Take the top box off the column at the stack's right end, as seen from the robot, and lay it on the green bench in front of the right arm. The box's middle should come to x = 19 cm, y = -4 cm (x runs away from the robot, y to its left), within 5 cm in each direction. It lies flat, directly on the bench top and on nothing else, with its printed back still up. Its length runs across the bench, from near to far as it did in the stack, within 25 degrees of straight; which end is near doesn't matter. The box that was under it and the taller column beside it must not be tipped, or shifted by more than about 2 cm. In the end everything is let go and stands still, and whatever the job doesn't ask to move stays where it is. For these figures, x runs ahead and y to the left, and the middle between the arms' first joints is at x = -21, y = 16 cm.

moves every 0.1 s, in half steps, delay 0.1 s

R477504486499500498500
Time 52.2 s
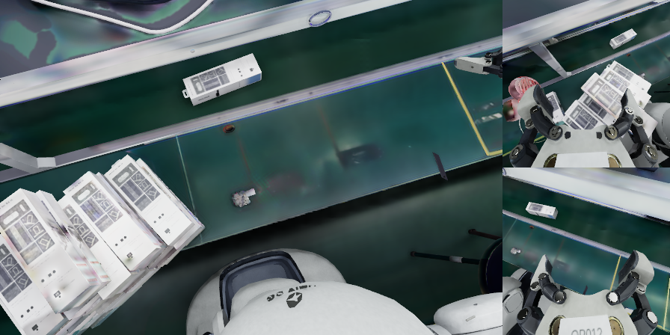C576 R600633340447554565578500563127e648640237 L393622261510555583599500487126e406637152

R454510470497498497500
R416518447493496494490
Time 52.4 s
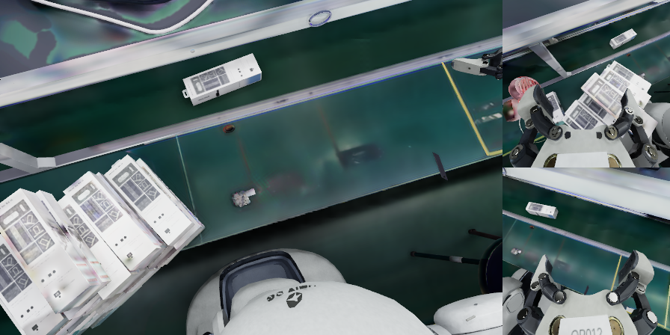C576 R598634338448555565578500563126e648640237 L393622261510555583599500487126e406637152

R397522434492496492490
R382524424492492490487
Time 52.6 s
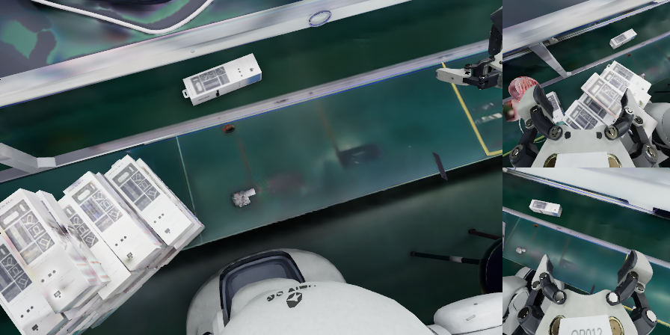C576 R589635333449558563578500563121e648641236 L393622261510555583599500487126e406637152

R384528425492494490492
R384528425492494490489
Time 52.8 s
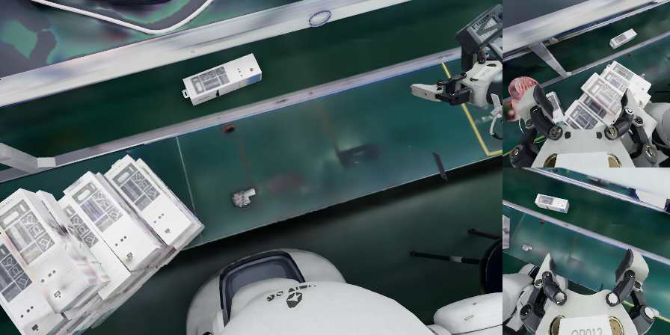C576 R578637326449561561577500564113e649638237 L393622261510555583599500487126e406637152

R384528425490492489492
R386528425490494489489
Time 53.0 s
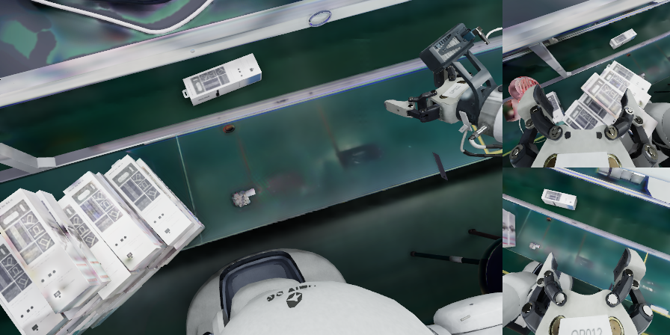C576 R567639318450564558576500565107e649632238 L393622261510555583599500487126e406637152

R390530426493494488493
R391532424493494488489
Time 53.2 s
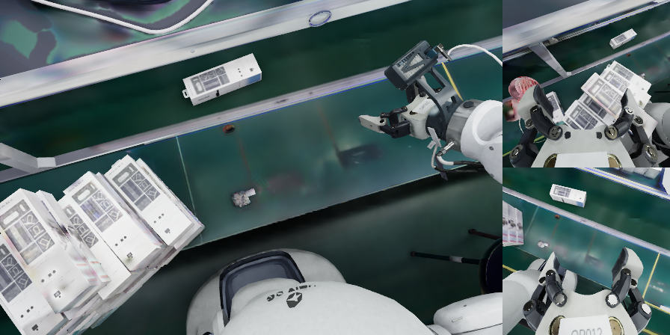C576 R555641311451567556575501566101e649620241 L393622261510555583599500487126e406637152

R393532425491494487492
R392530427491494487493
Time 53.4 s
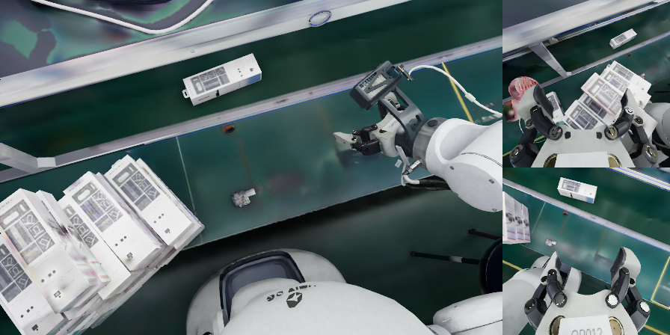C576 R544644304452570553575501567094e645605245 L393622261510555583599500487126e406637152

R390528428493494488500
R386528425493492488500
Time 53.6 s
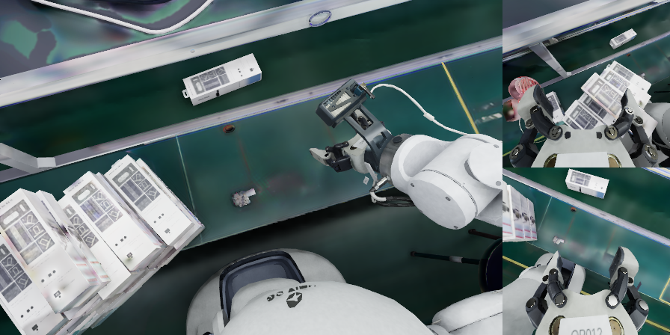C576 R533647297454574550574501567091e636592251 L393622261510555583599500487126e406637152

R384526425492492490500
R386524427492492492500
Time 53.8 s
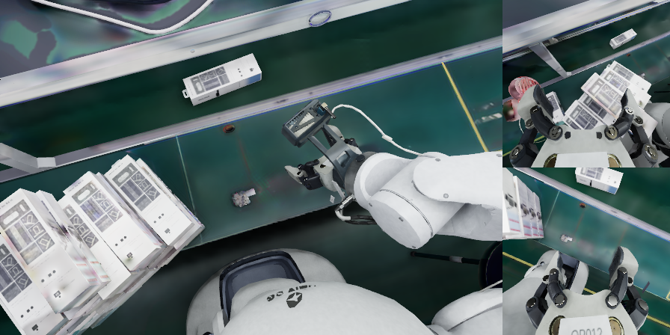C576 R522650289457577547573500568090e624584259 L393622261510555583599500487126e406637152

R384524427492492492500e352452549
R384528427492494492500e344456532
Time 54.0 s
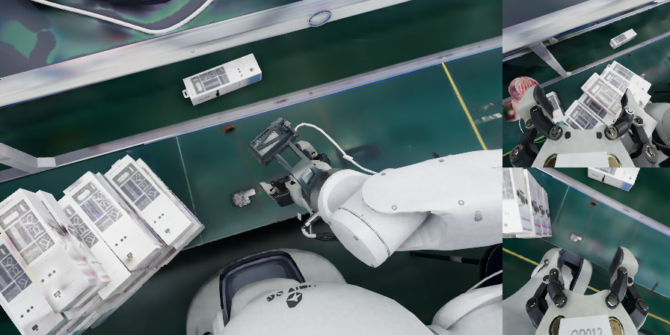C576 R511652282458580543572500570090e610579266 L393622261510555583599500487126e406637152

R386528434494496492500
R389536432492494492500
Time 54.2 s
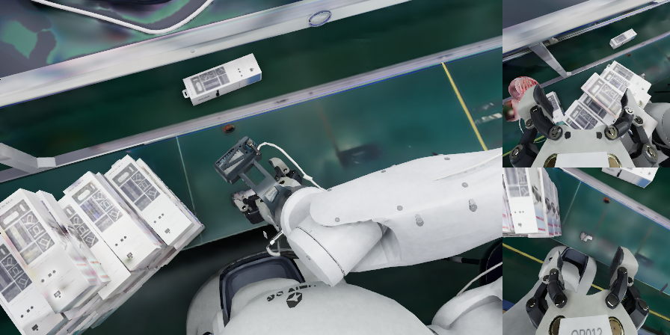C576 R500655275460582540571500571090e595575269 L393622261510555583599500487126e406637152

R389540430491494494500e351486487
R403538440495498497500e370490475
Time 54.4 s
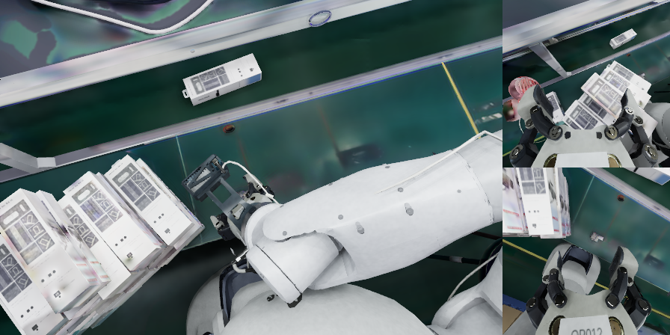C576 R489659268461585536570501572090e580574270 L393622261510555583599500487126e406637152

R419534454
R440528467
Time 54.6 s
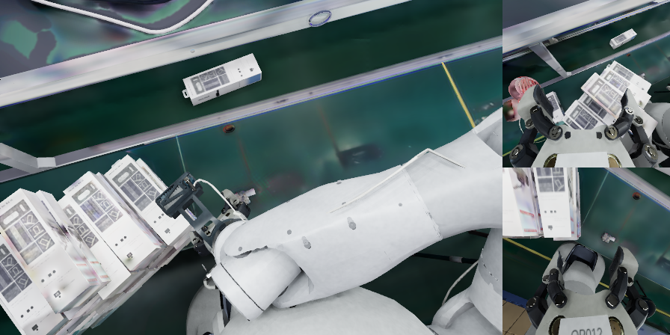C576 R480663262462586535569501572090e568574267 L393622261510555583599500487126e406637152

R454524470e439488463
R471514483e460472451
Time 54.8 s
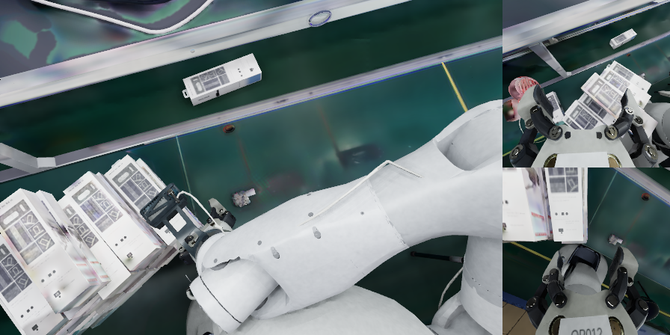C576 R474666258462586534569502572090e560574265 L393622261510555583599500487126e406637152

R484504498
R495500505
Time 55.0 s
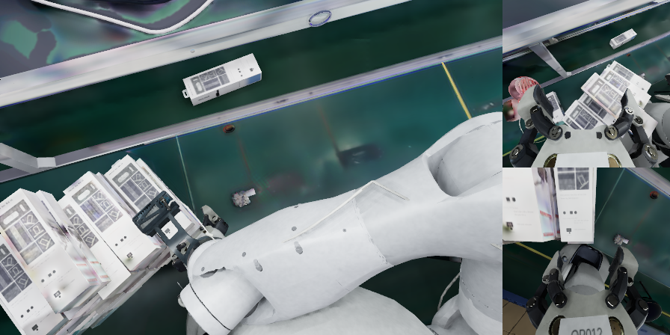C576 R472667257462586534569501572090e557572261 L393622261510555583599500487126e406637152

Re495492486
Re498492489
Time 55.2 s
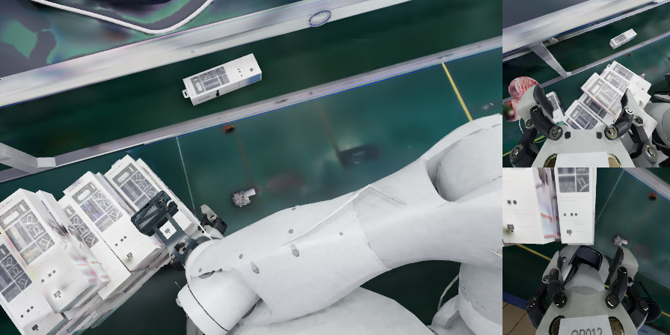C576 R471667257462586535569501572090e556571260 L393622261510555583599500487126e406637152

hold
hold
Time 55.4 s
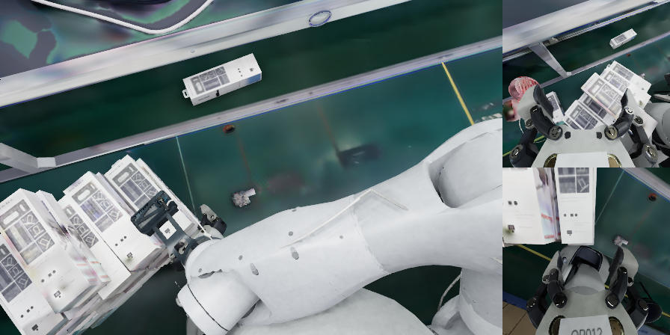C576 R471667257462585535569501572090e556571259 L393622261510555583599500487126e406637152

hold
R493518496
R484538490
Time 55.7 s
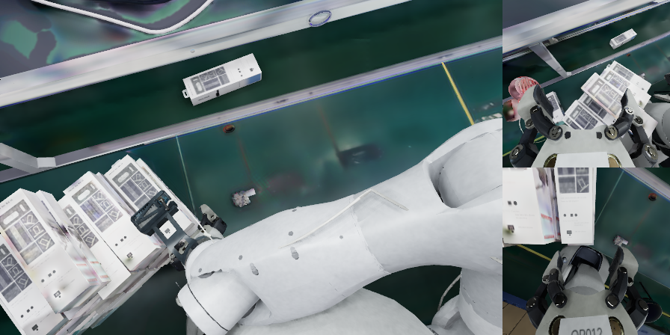C576 R471667257462585535569501572090e555571259 L393622261510555583599500487126e406637152

R482548489e455500466
R483544494e458496461
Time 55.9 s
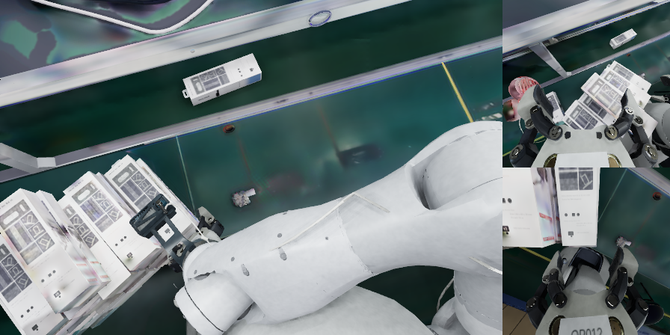C576 R469672255462586535569502572090e552572258 L393622261510555583599500487126e406637152

R487524511
R487514513
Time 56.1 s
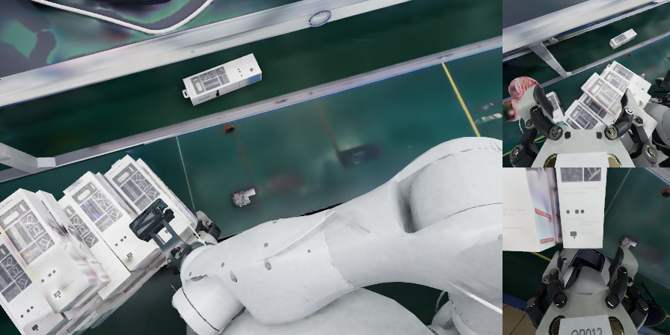C576 R468675255462586535569501572090e548572255 L393622261510555583599500487126e406637152

R489508512
R494504509
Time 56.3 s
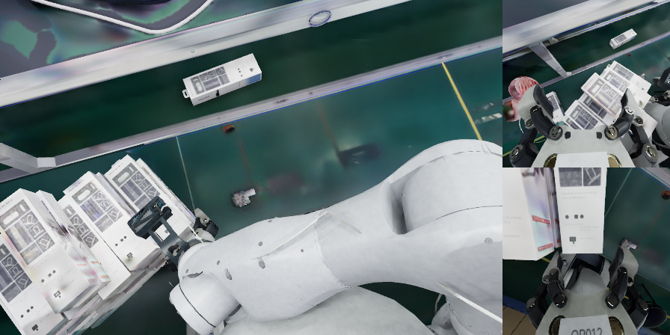C576 R466676256462585535569501572090e547572255 L393622261510555583599500487126e406637152

R502500511
R509500514e507492496
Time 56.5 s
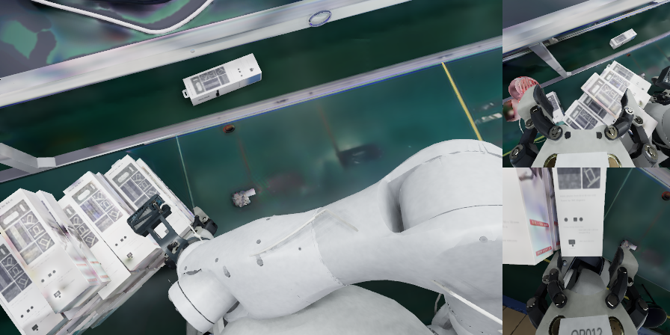C576 R466677257462586535569501572090e547573255 L393622261510555583599500487126e406637152

R514500520e513492499
R518498527502498499500
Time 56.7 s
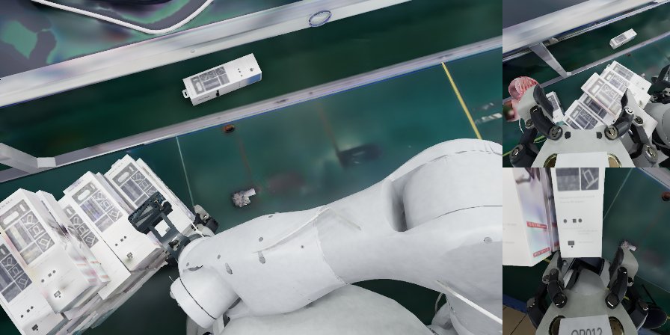C576 R467677259462586535569501572090e547572255 L393622261510555583599500487126e406637152

R504500526
R492500525500498500500
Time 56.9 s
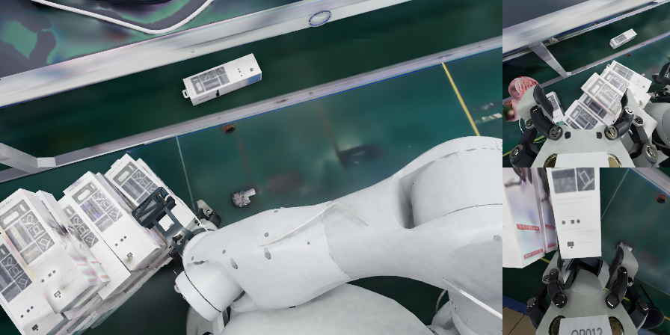C576 R468677261462585535568501573090e548572255 L393622261510555583599500487126e406637152

R473500528500496500500
R466502529
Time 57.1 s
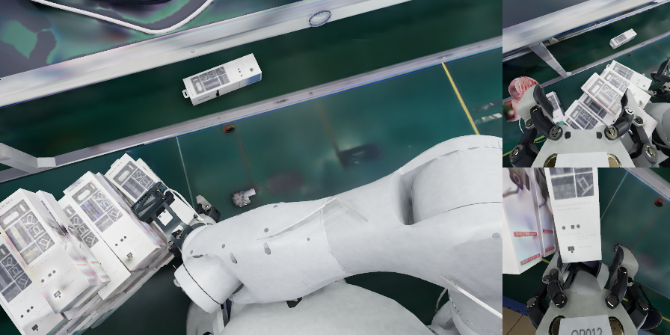C576 R467677264462586535567500574090e548572255 L393622261510555583599500487126e406637152

R467502525500498502500e488522518
R473502520e493522521
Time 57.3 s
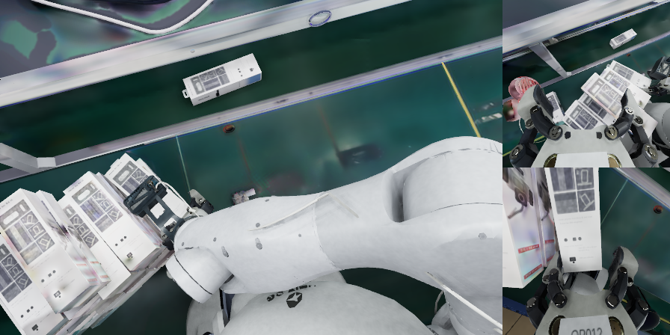C576 R463677266461585535567500575090e547573256 L393622261510555583599500487126e406637152

R478502515
R483502512500498500500
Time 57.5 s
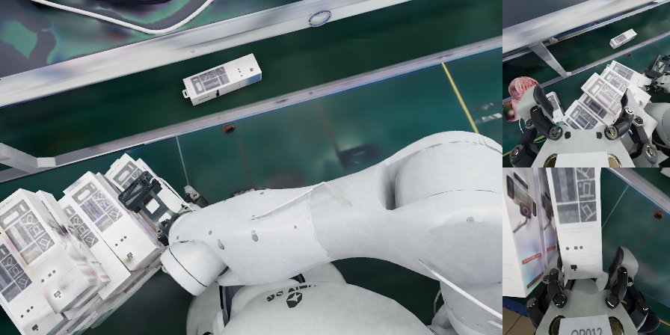C576 R461677268461585534566501575090e546575258 L393622261510555583599500487126e406637152

R486502509
R487502509e497516514
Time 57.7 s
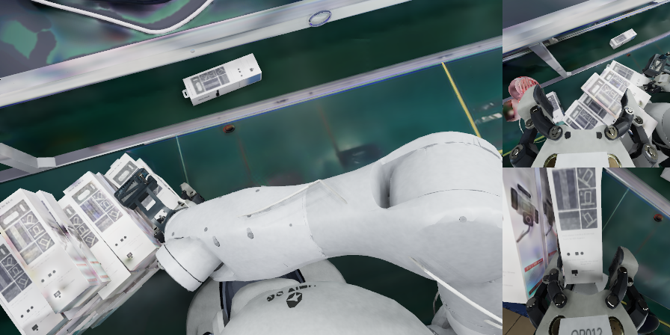C576 R459677269460585534566501575090e545576258 L393622261510555583599500487126e406637152

R488500507e500516518
R489500503498500501490
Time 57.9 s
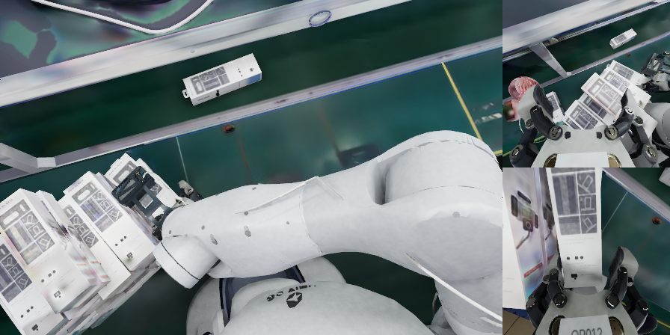C576 R458677271461585534565500576090e545577259 L393622261510555583599500487126e406637152

R489496503498500501490
R493494502500500500463
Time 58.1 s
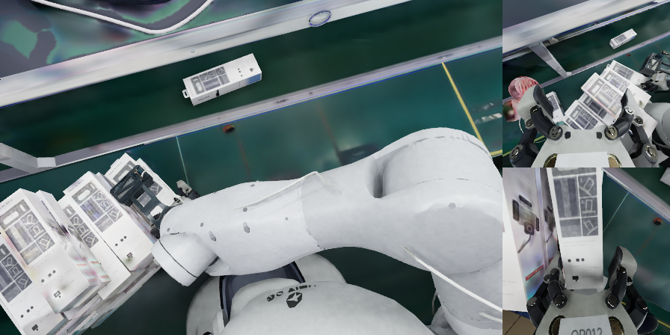C576 R457677271460586534565501576084e545578260 L393622261510555583599500487126e406637152

R496494501500500500468
R498496500500500500478e502506507
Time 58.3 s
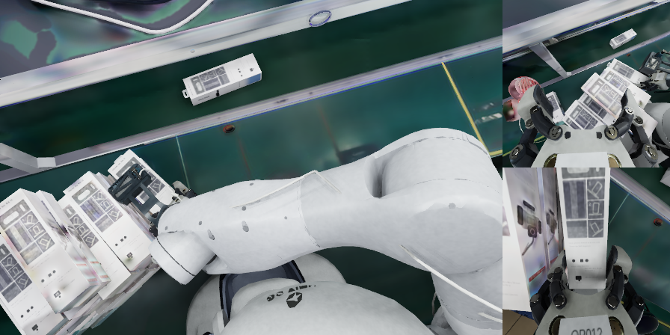C576 R457677271460586533565501576072e544579260 L393622261510555583599500487126e406637152

R498498500500500500479e502506509
R497498497500500502479
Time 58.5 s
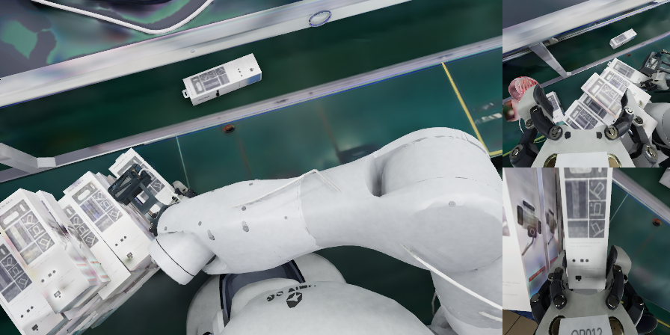C576 R457677271461586534565500576071e545579260 L393622261510555583599500487126e406637152

R497498497500500502479
hold
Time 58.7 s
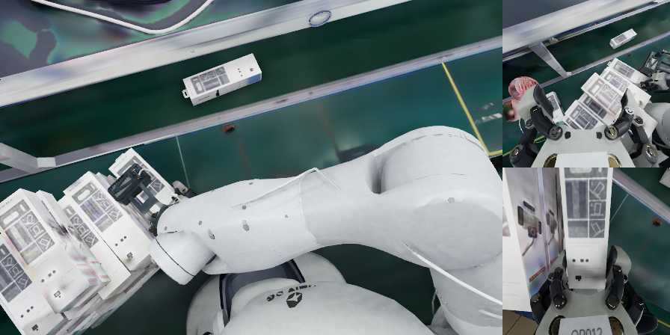C576 R457677271461585534566500576071e545579261 L393622261510555583599500487126e406637152

hold
hold
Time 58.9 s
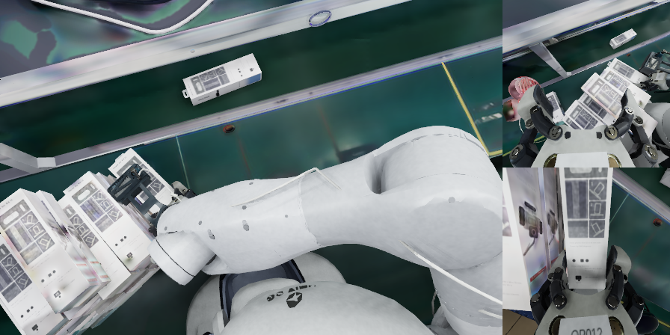C576 R457677271460585534566501575071e545579261 L393622261510555583599500487126e406637152

R505484503
R510470509
R556458526
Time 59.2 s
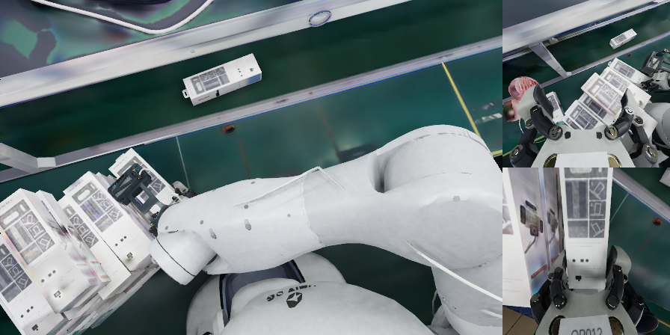C576 R457675271461586533566501575071e547578261 L393622261510555583599500487126e406637152

R598458538
R627480543500512498490
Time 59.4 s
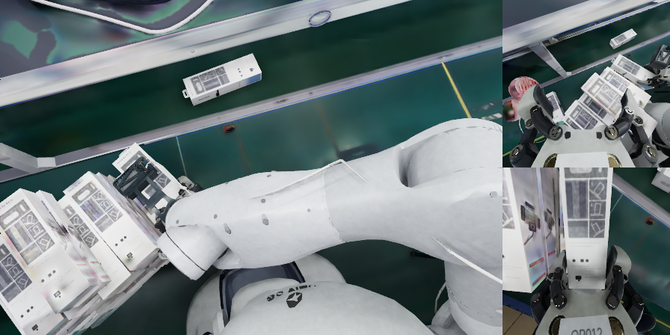C576 R464671274460585533565501576071e553575262 L393622261510555583599500487126e406637152

R635502539500522498490
R636522535500524498490
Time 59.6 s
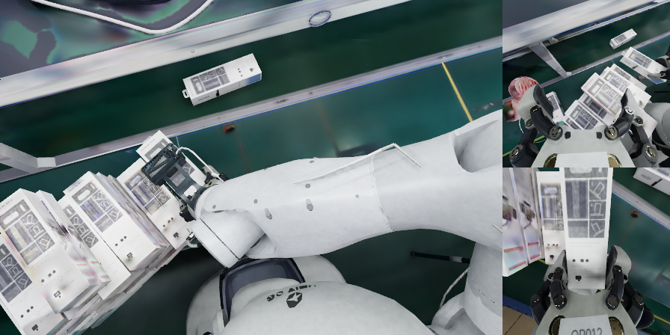C576 R476669278462585535569501572071e564571263 L393622261510555583599500487126e406637152

R633528538500524498490e576478494
R633538538499524498490e564482489
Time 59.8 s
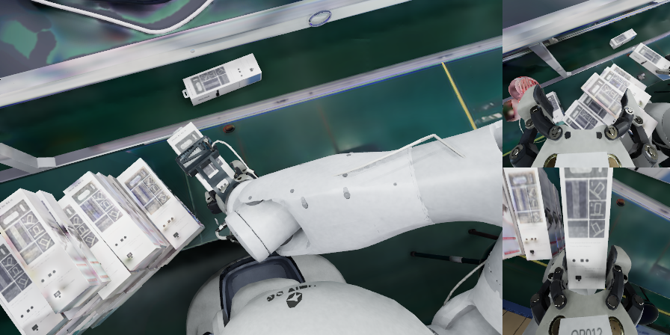C576 R489671282465585539575501566071e572570264 L393622261510555583599500487126e406637152

R631540544502526499490
R632548542500526498490
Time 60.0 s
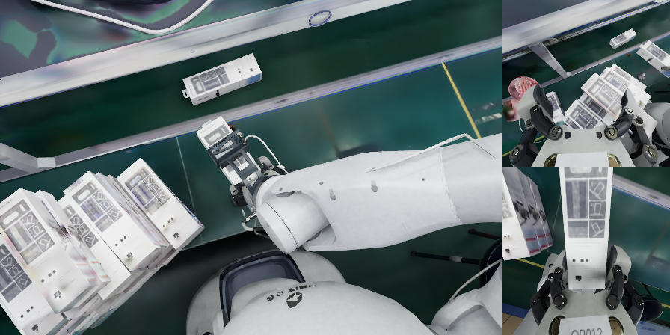C576 R501675286468585542581501559071e579568264 L393622261510555583599500487126e406637152

R629552535499526498490
R629552537499526498490
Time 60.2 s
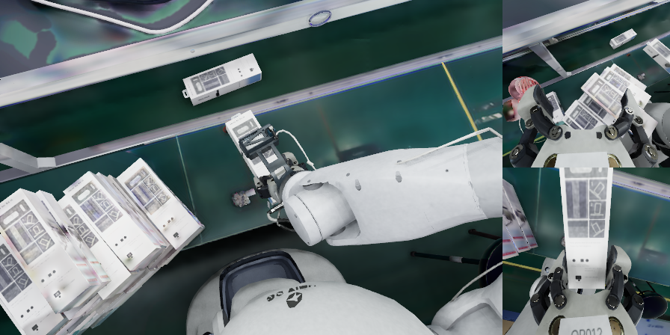C576 R514679290472585545586501552071e586569265 L393622261510555583599500487126e406637152

R627552537499526498490e557512501
R623564536498524500490e547522509
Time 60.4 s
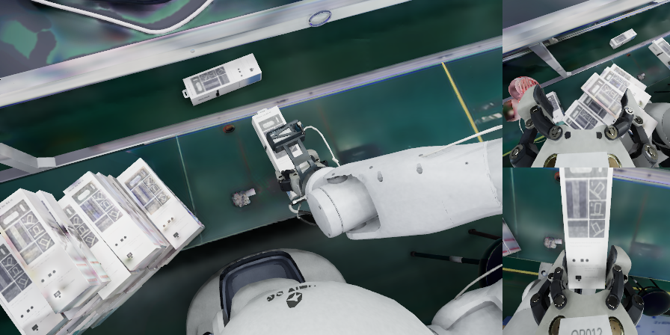C576 R526684294476585547590501544071e592571266 L393622261510555583599500487126e406637152

R617574534498522500490
R591578522499514498490
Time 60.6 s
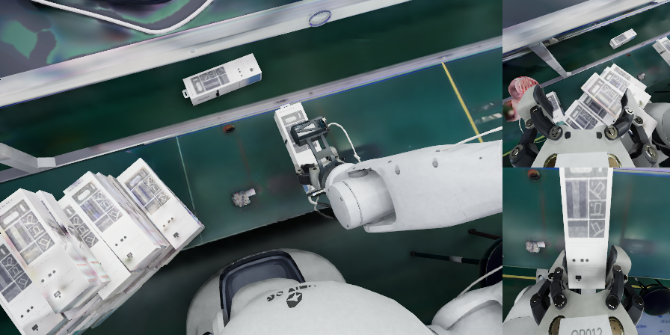C576 R537690298479585549593501537071e596573267 L393622261510555583599500487126e406637152

R565576513499506498490
R537562507
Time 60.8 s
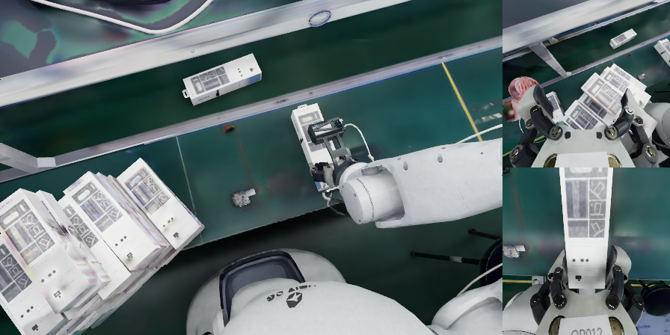C576 R544698300481585549594501534071e599577270 L393622261510555583599500487126e406637152

R525550506
R512532503
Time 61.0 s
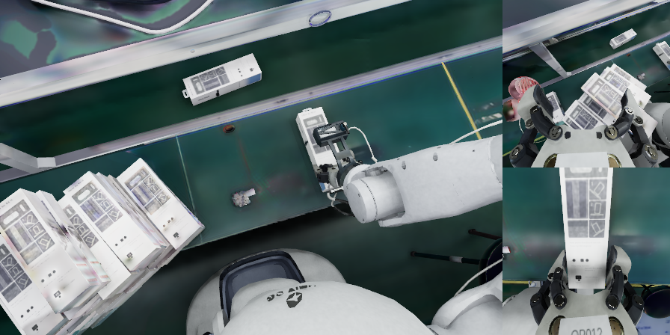C576 R548703301482585549594501533071e599581273 L393622261510555583599500487126e406637152

R510524502
R505514503
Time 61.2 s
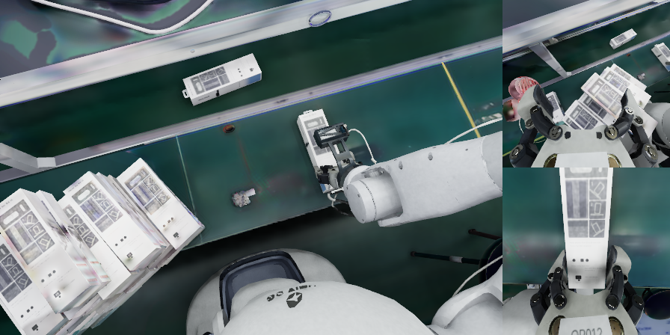C576 R549706301482585549594501533071e598583274 L393622261510555583599500487126e406637152

R505508503
R503502503
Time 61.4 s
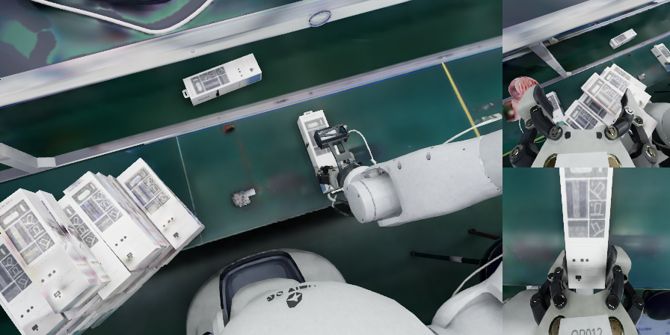C576 R549707301482585549594501533071e598584275 L393622261510555583599500487126e406637152

hold
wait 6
R501502502500500498525
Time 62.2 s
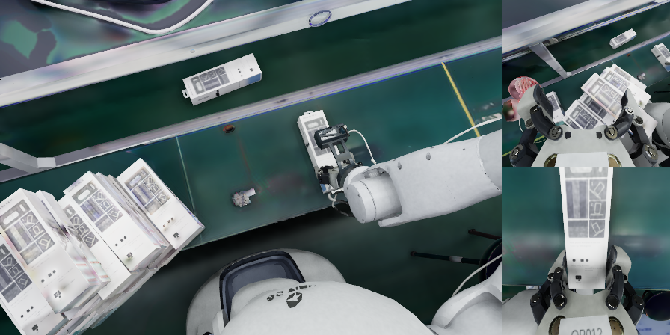C576 R549707301482585549594501533071e598584275 L393622261510555583599500487126e406637152

R501502502500500498525
R501502502500500500520
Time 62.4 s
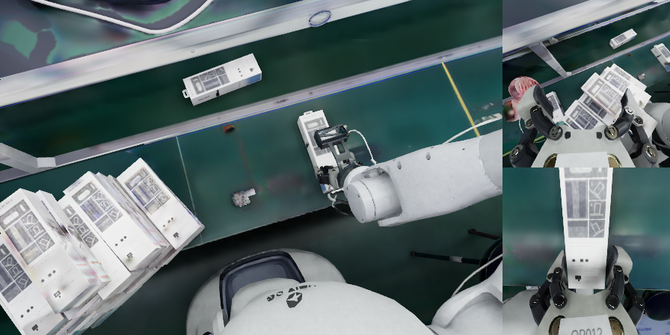C576 R549708301482585549594501533082e598584275 L393622261510555583599500487126e406637152

hold
hold
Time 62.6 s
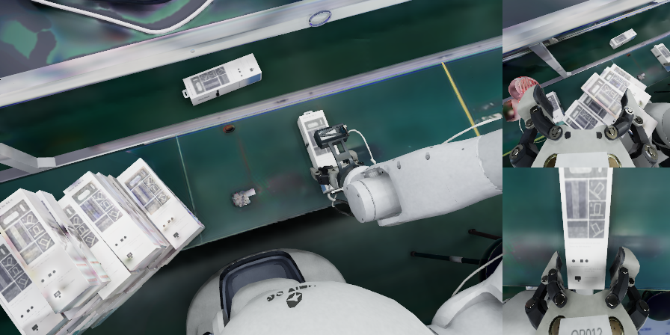C576 R549708301482585549594501533094e598584275 L393622261510555583599500487126e406637152

hold
hold
R500494500500500500513
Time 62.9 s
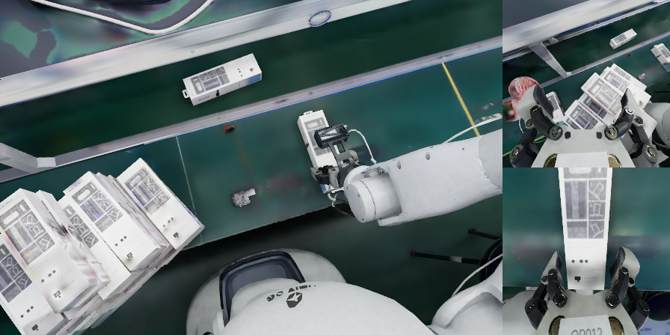C576 R549708301482585549594501533094e598584275 L393622261510555583599500487126e406637152

R500488500500500500513
R500456500500500500509
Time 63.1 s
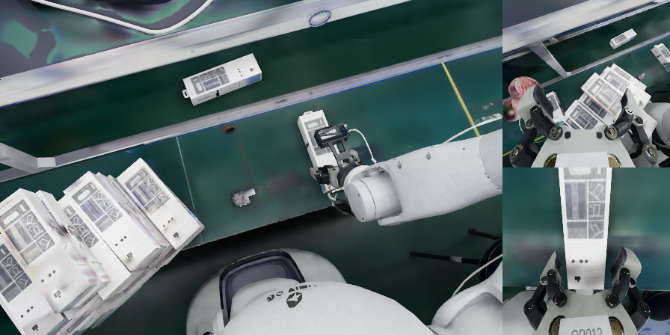C576 R549707301482585549594501533102e598583274 L393622261510555583599500487126e406637152

R500428498
R500414502
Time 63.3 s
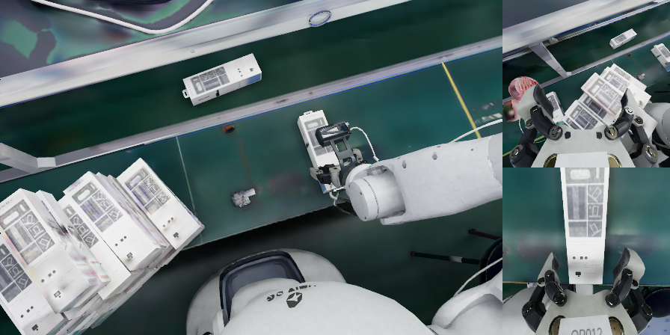C576 R549702301483586548594501533107e599579271 L393622261510555583599500487126e406637152

R498416501
R498430501
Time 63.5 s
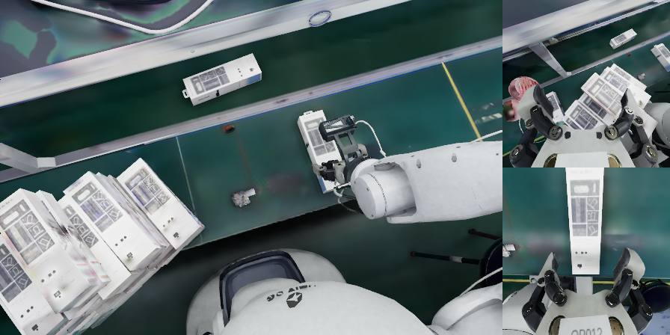C576 R550694301483586548594501533107e602574265 L393622261510555583599500487126e406637152

R497440503
R498468501e518490476
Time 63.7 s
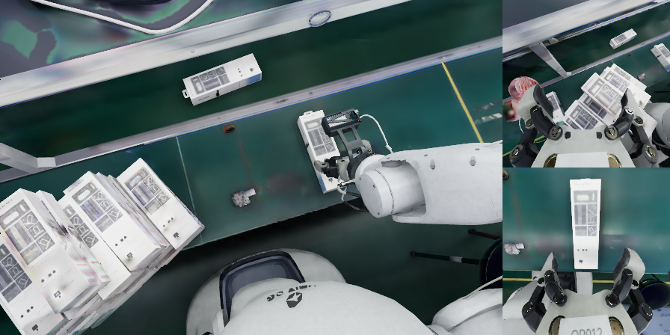C576 R550688301482586548594501533107e604570260 L393622261510555583599500487126e406637152

R498488501e512500495
R497500495
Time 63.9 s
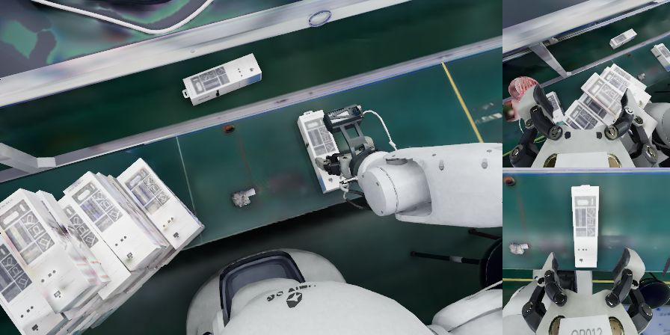C576 R549685302482585549594501533107e606569257 L393622261510555583599500487126e406637152

R499500496
R499500496
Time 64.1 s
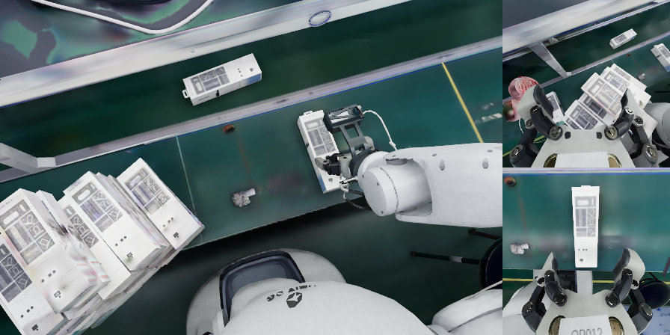C576 R549685302482585549594501533107e606569257 L393622261510555583599500487126e406637152

hold
hold
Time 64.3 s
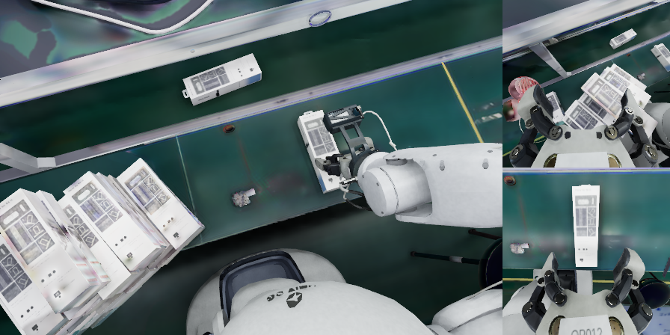C576 R549685301482585549594501533107e606569257 L393622261510555583599500487126e406637152

hold
hold
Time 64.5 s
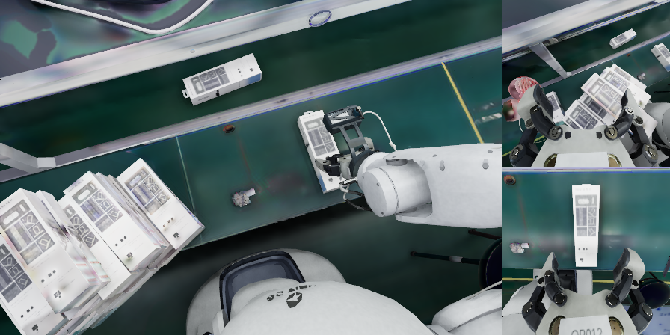C576 R549685301482585549594501533107e606569257 L393622261510555583599500487126e406637152

hold
hold
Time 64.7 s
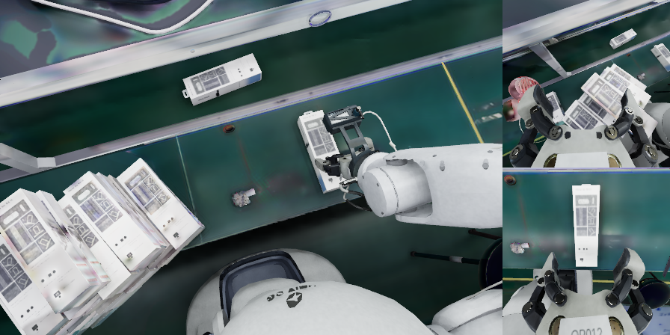C576 R549685301482585549594501533107e606569257 L393622261510555583599500487126e406637152

hold
hold
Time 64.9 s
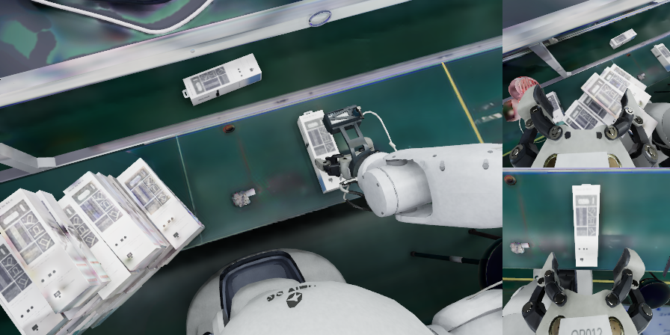C576 R549685301482585549594501533107e606569257 L393622261510555583599500487126e406637152

hold
hold
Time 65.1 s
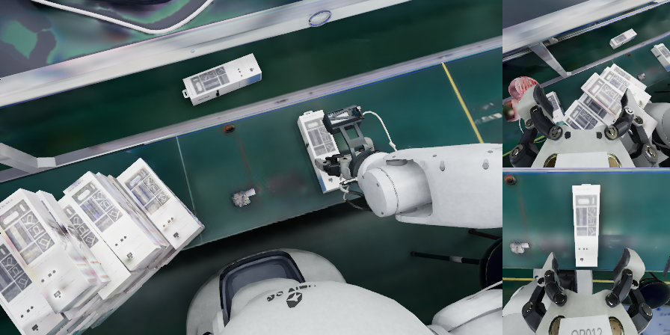C576 R549685301482585549594501533107e606569257 L393622261510555583599500487126e406637152

hold
hold
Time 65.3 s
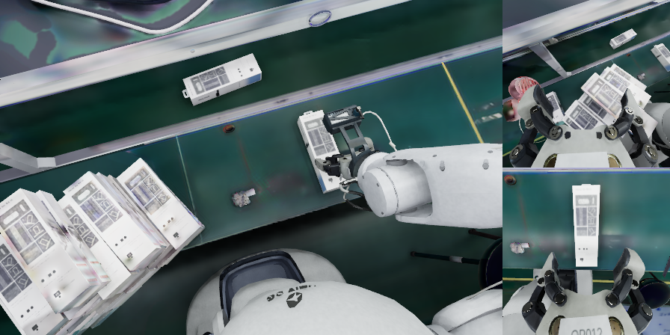C576 R549685301482585549594501533107e606569257 L393622261510555583599500487126e406637152

hold
hold
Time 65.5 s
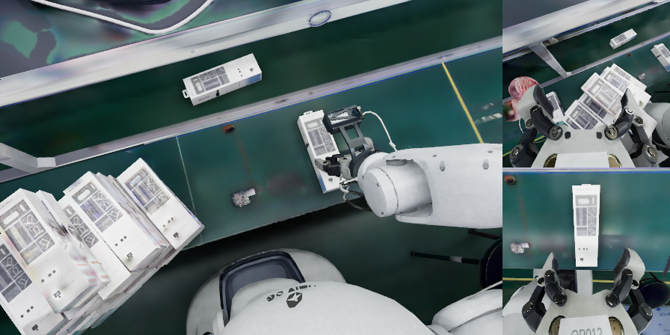C576 R549685301482585549594501533107e606569257 L393622261510555583599500487126e406637152

done
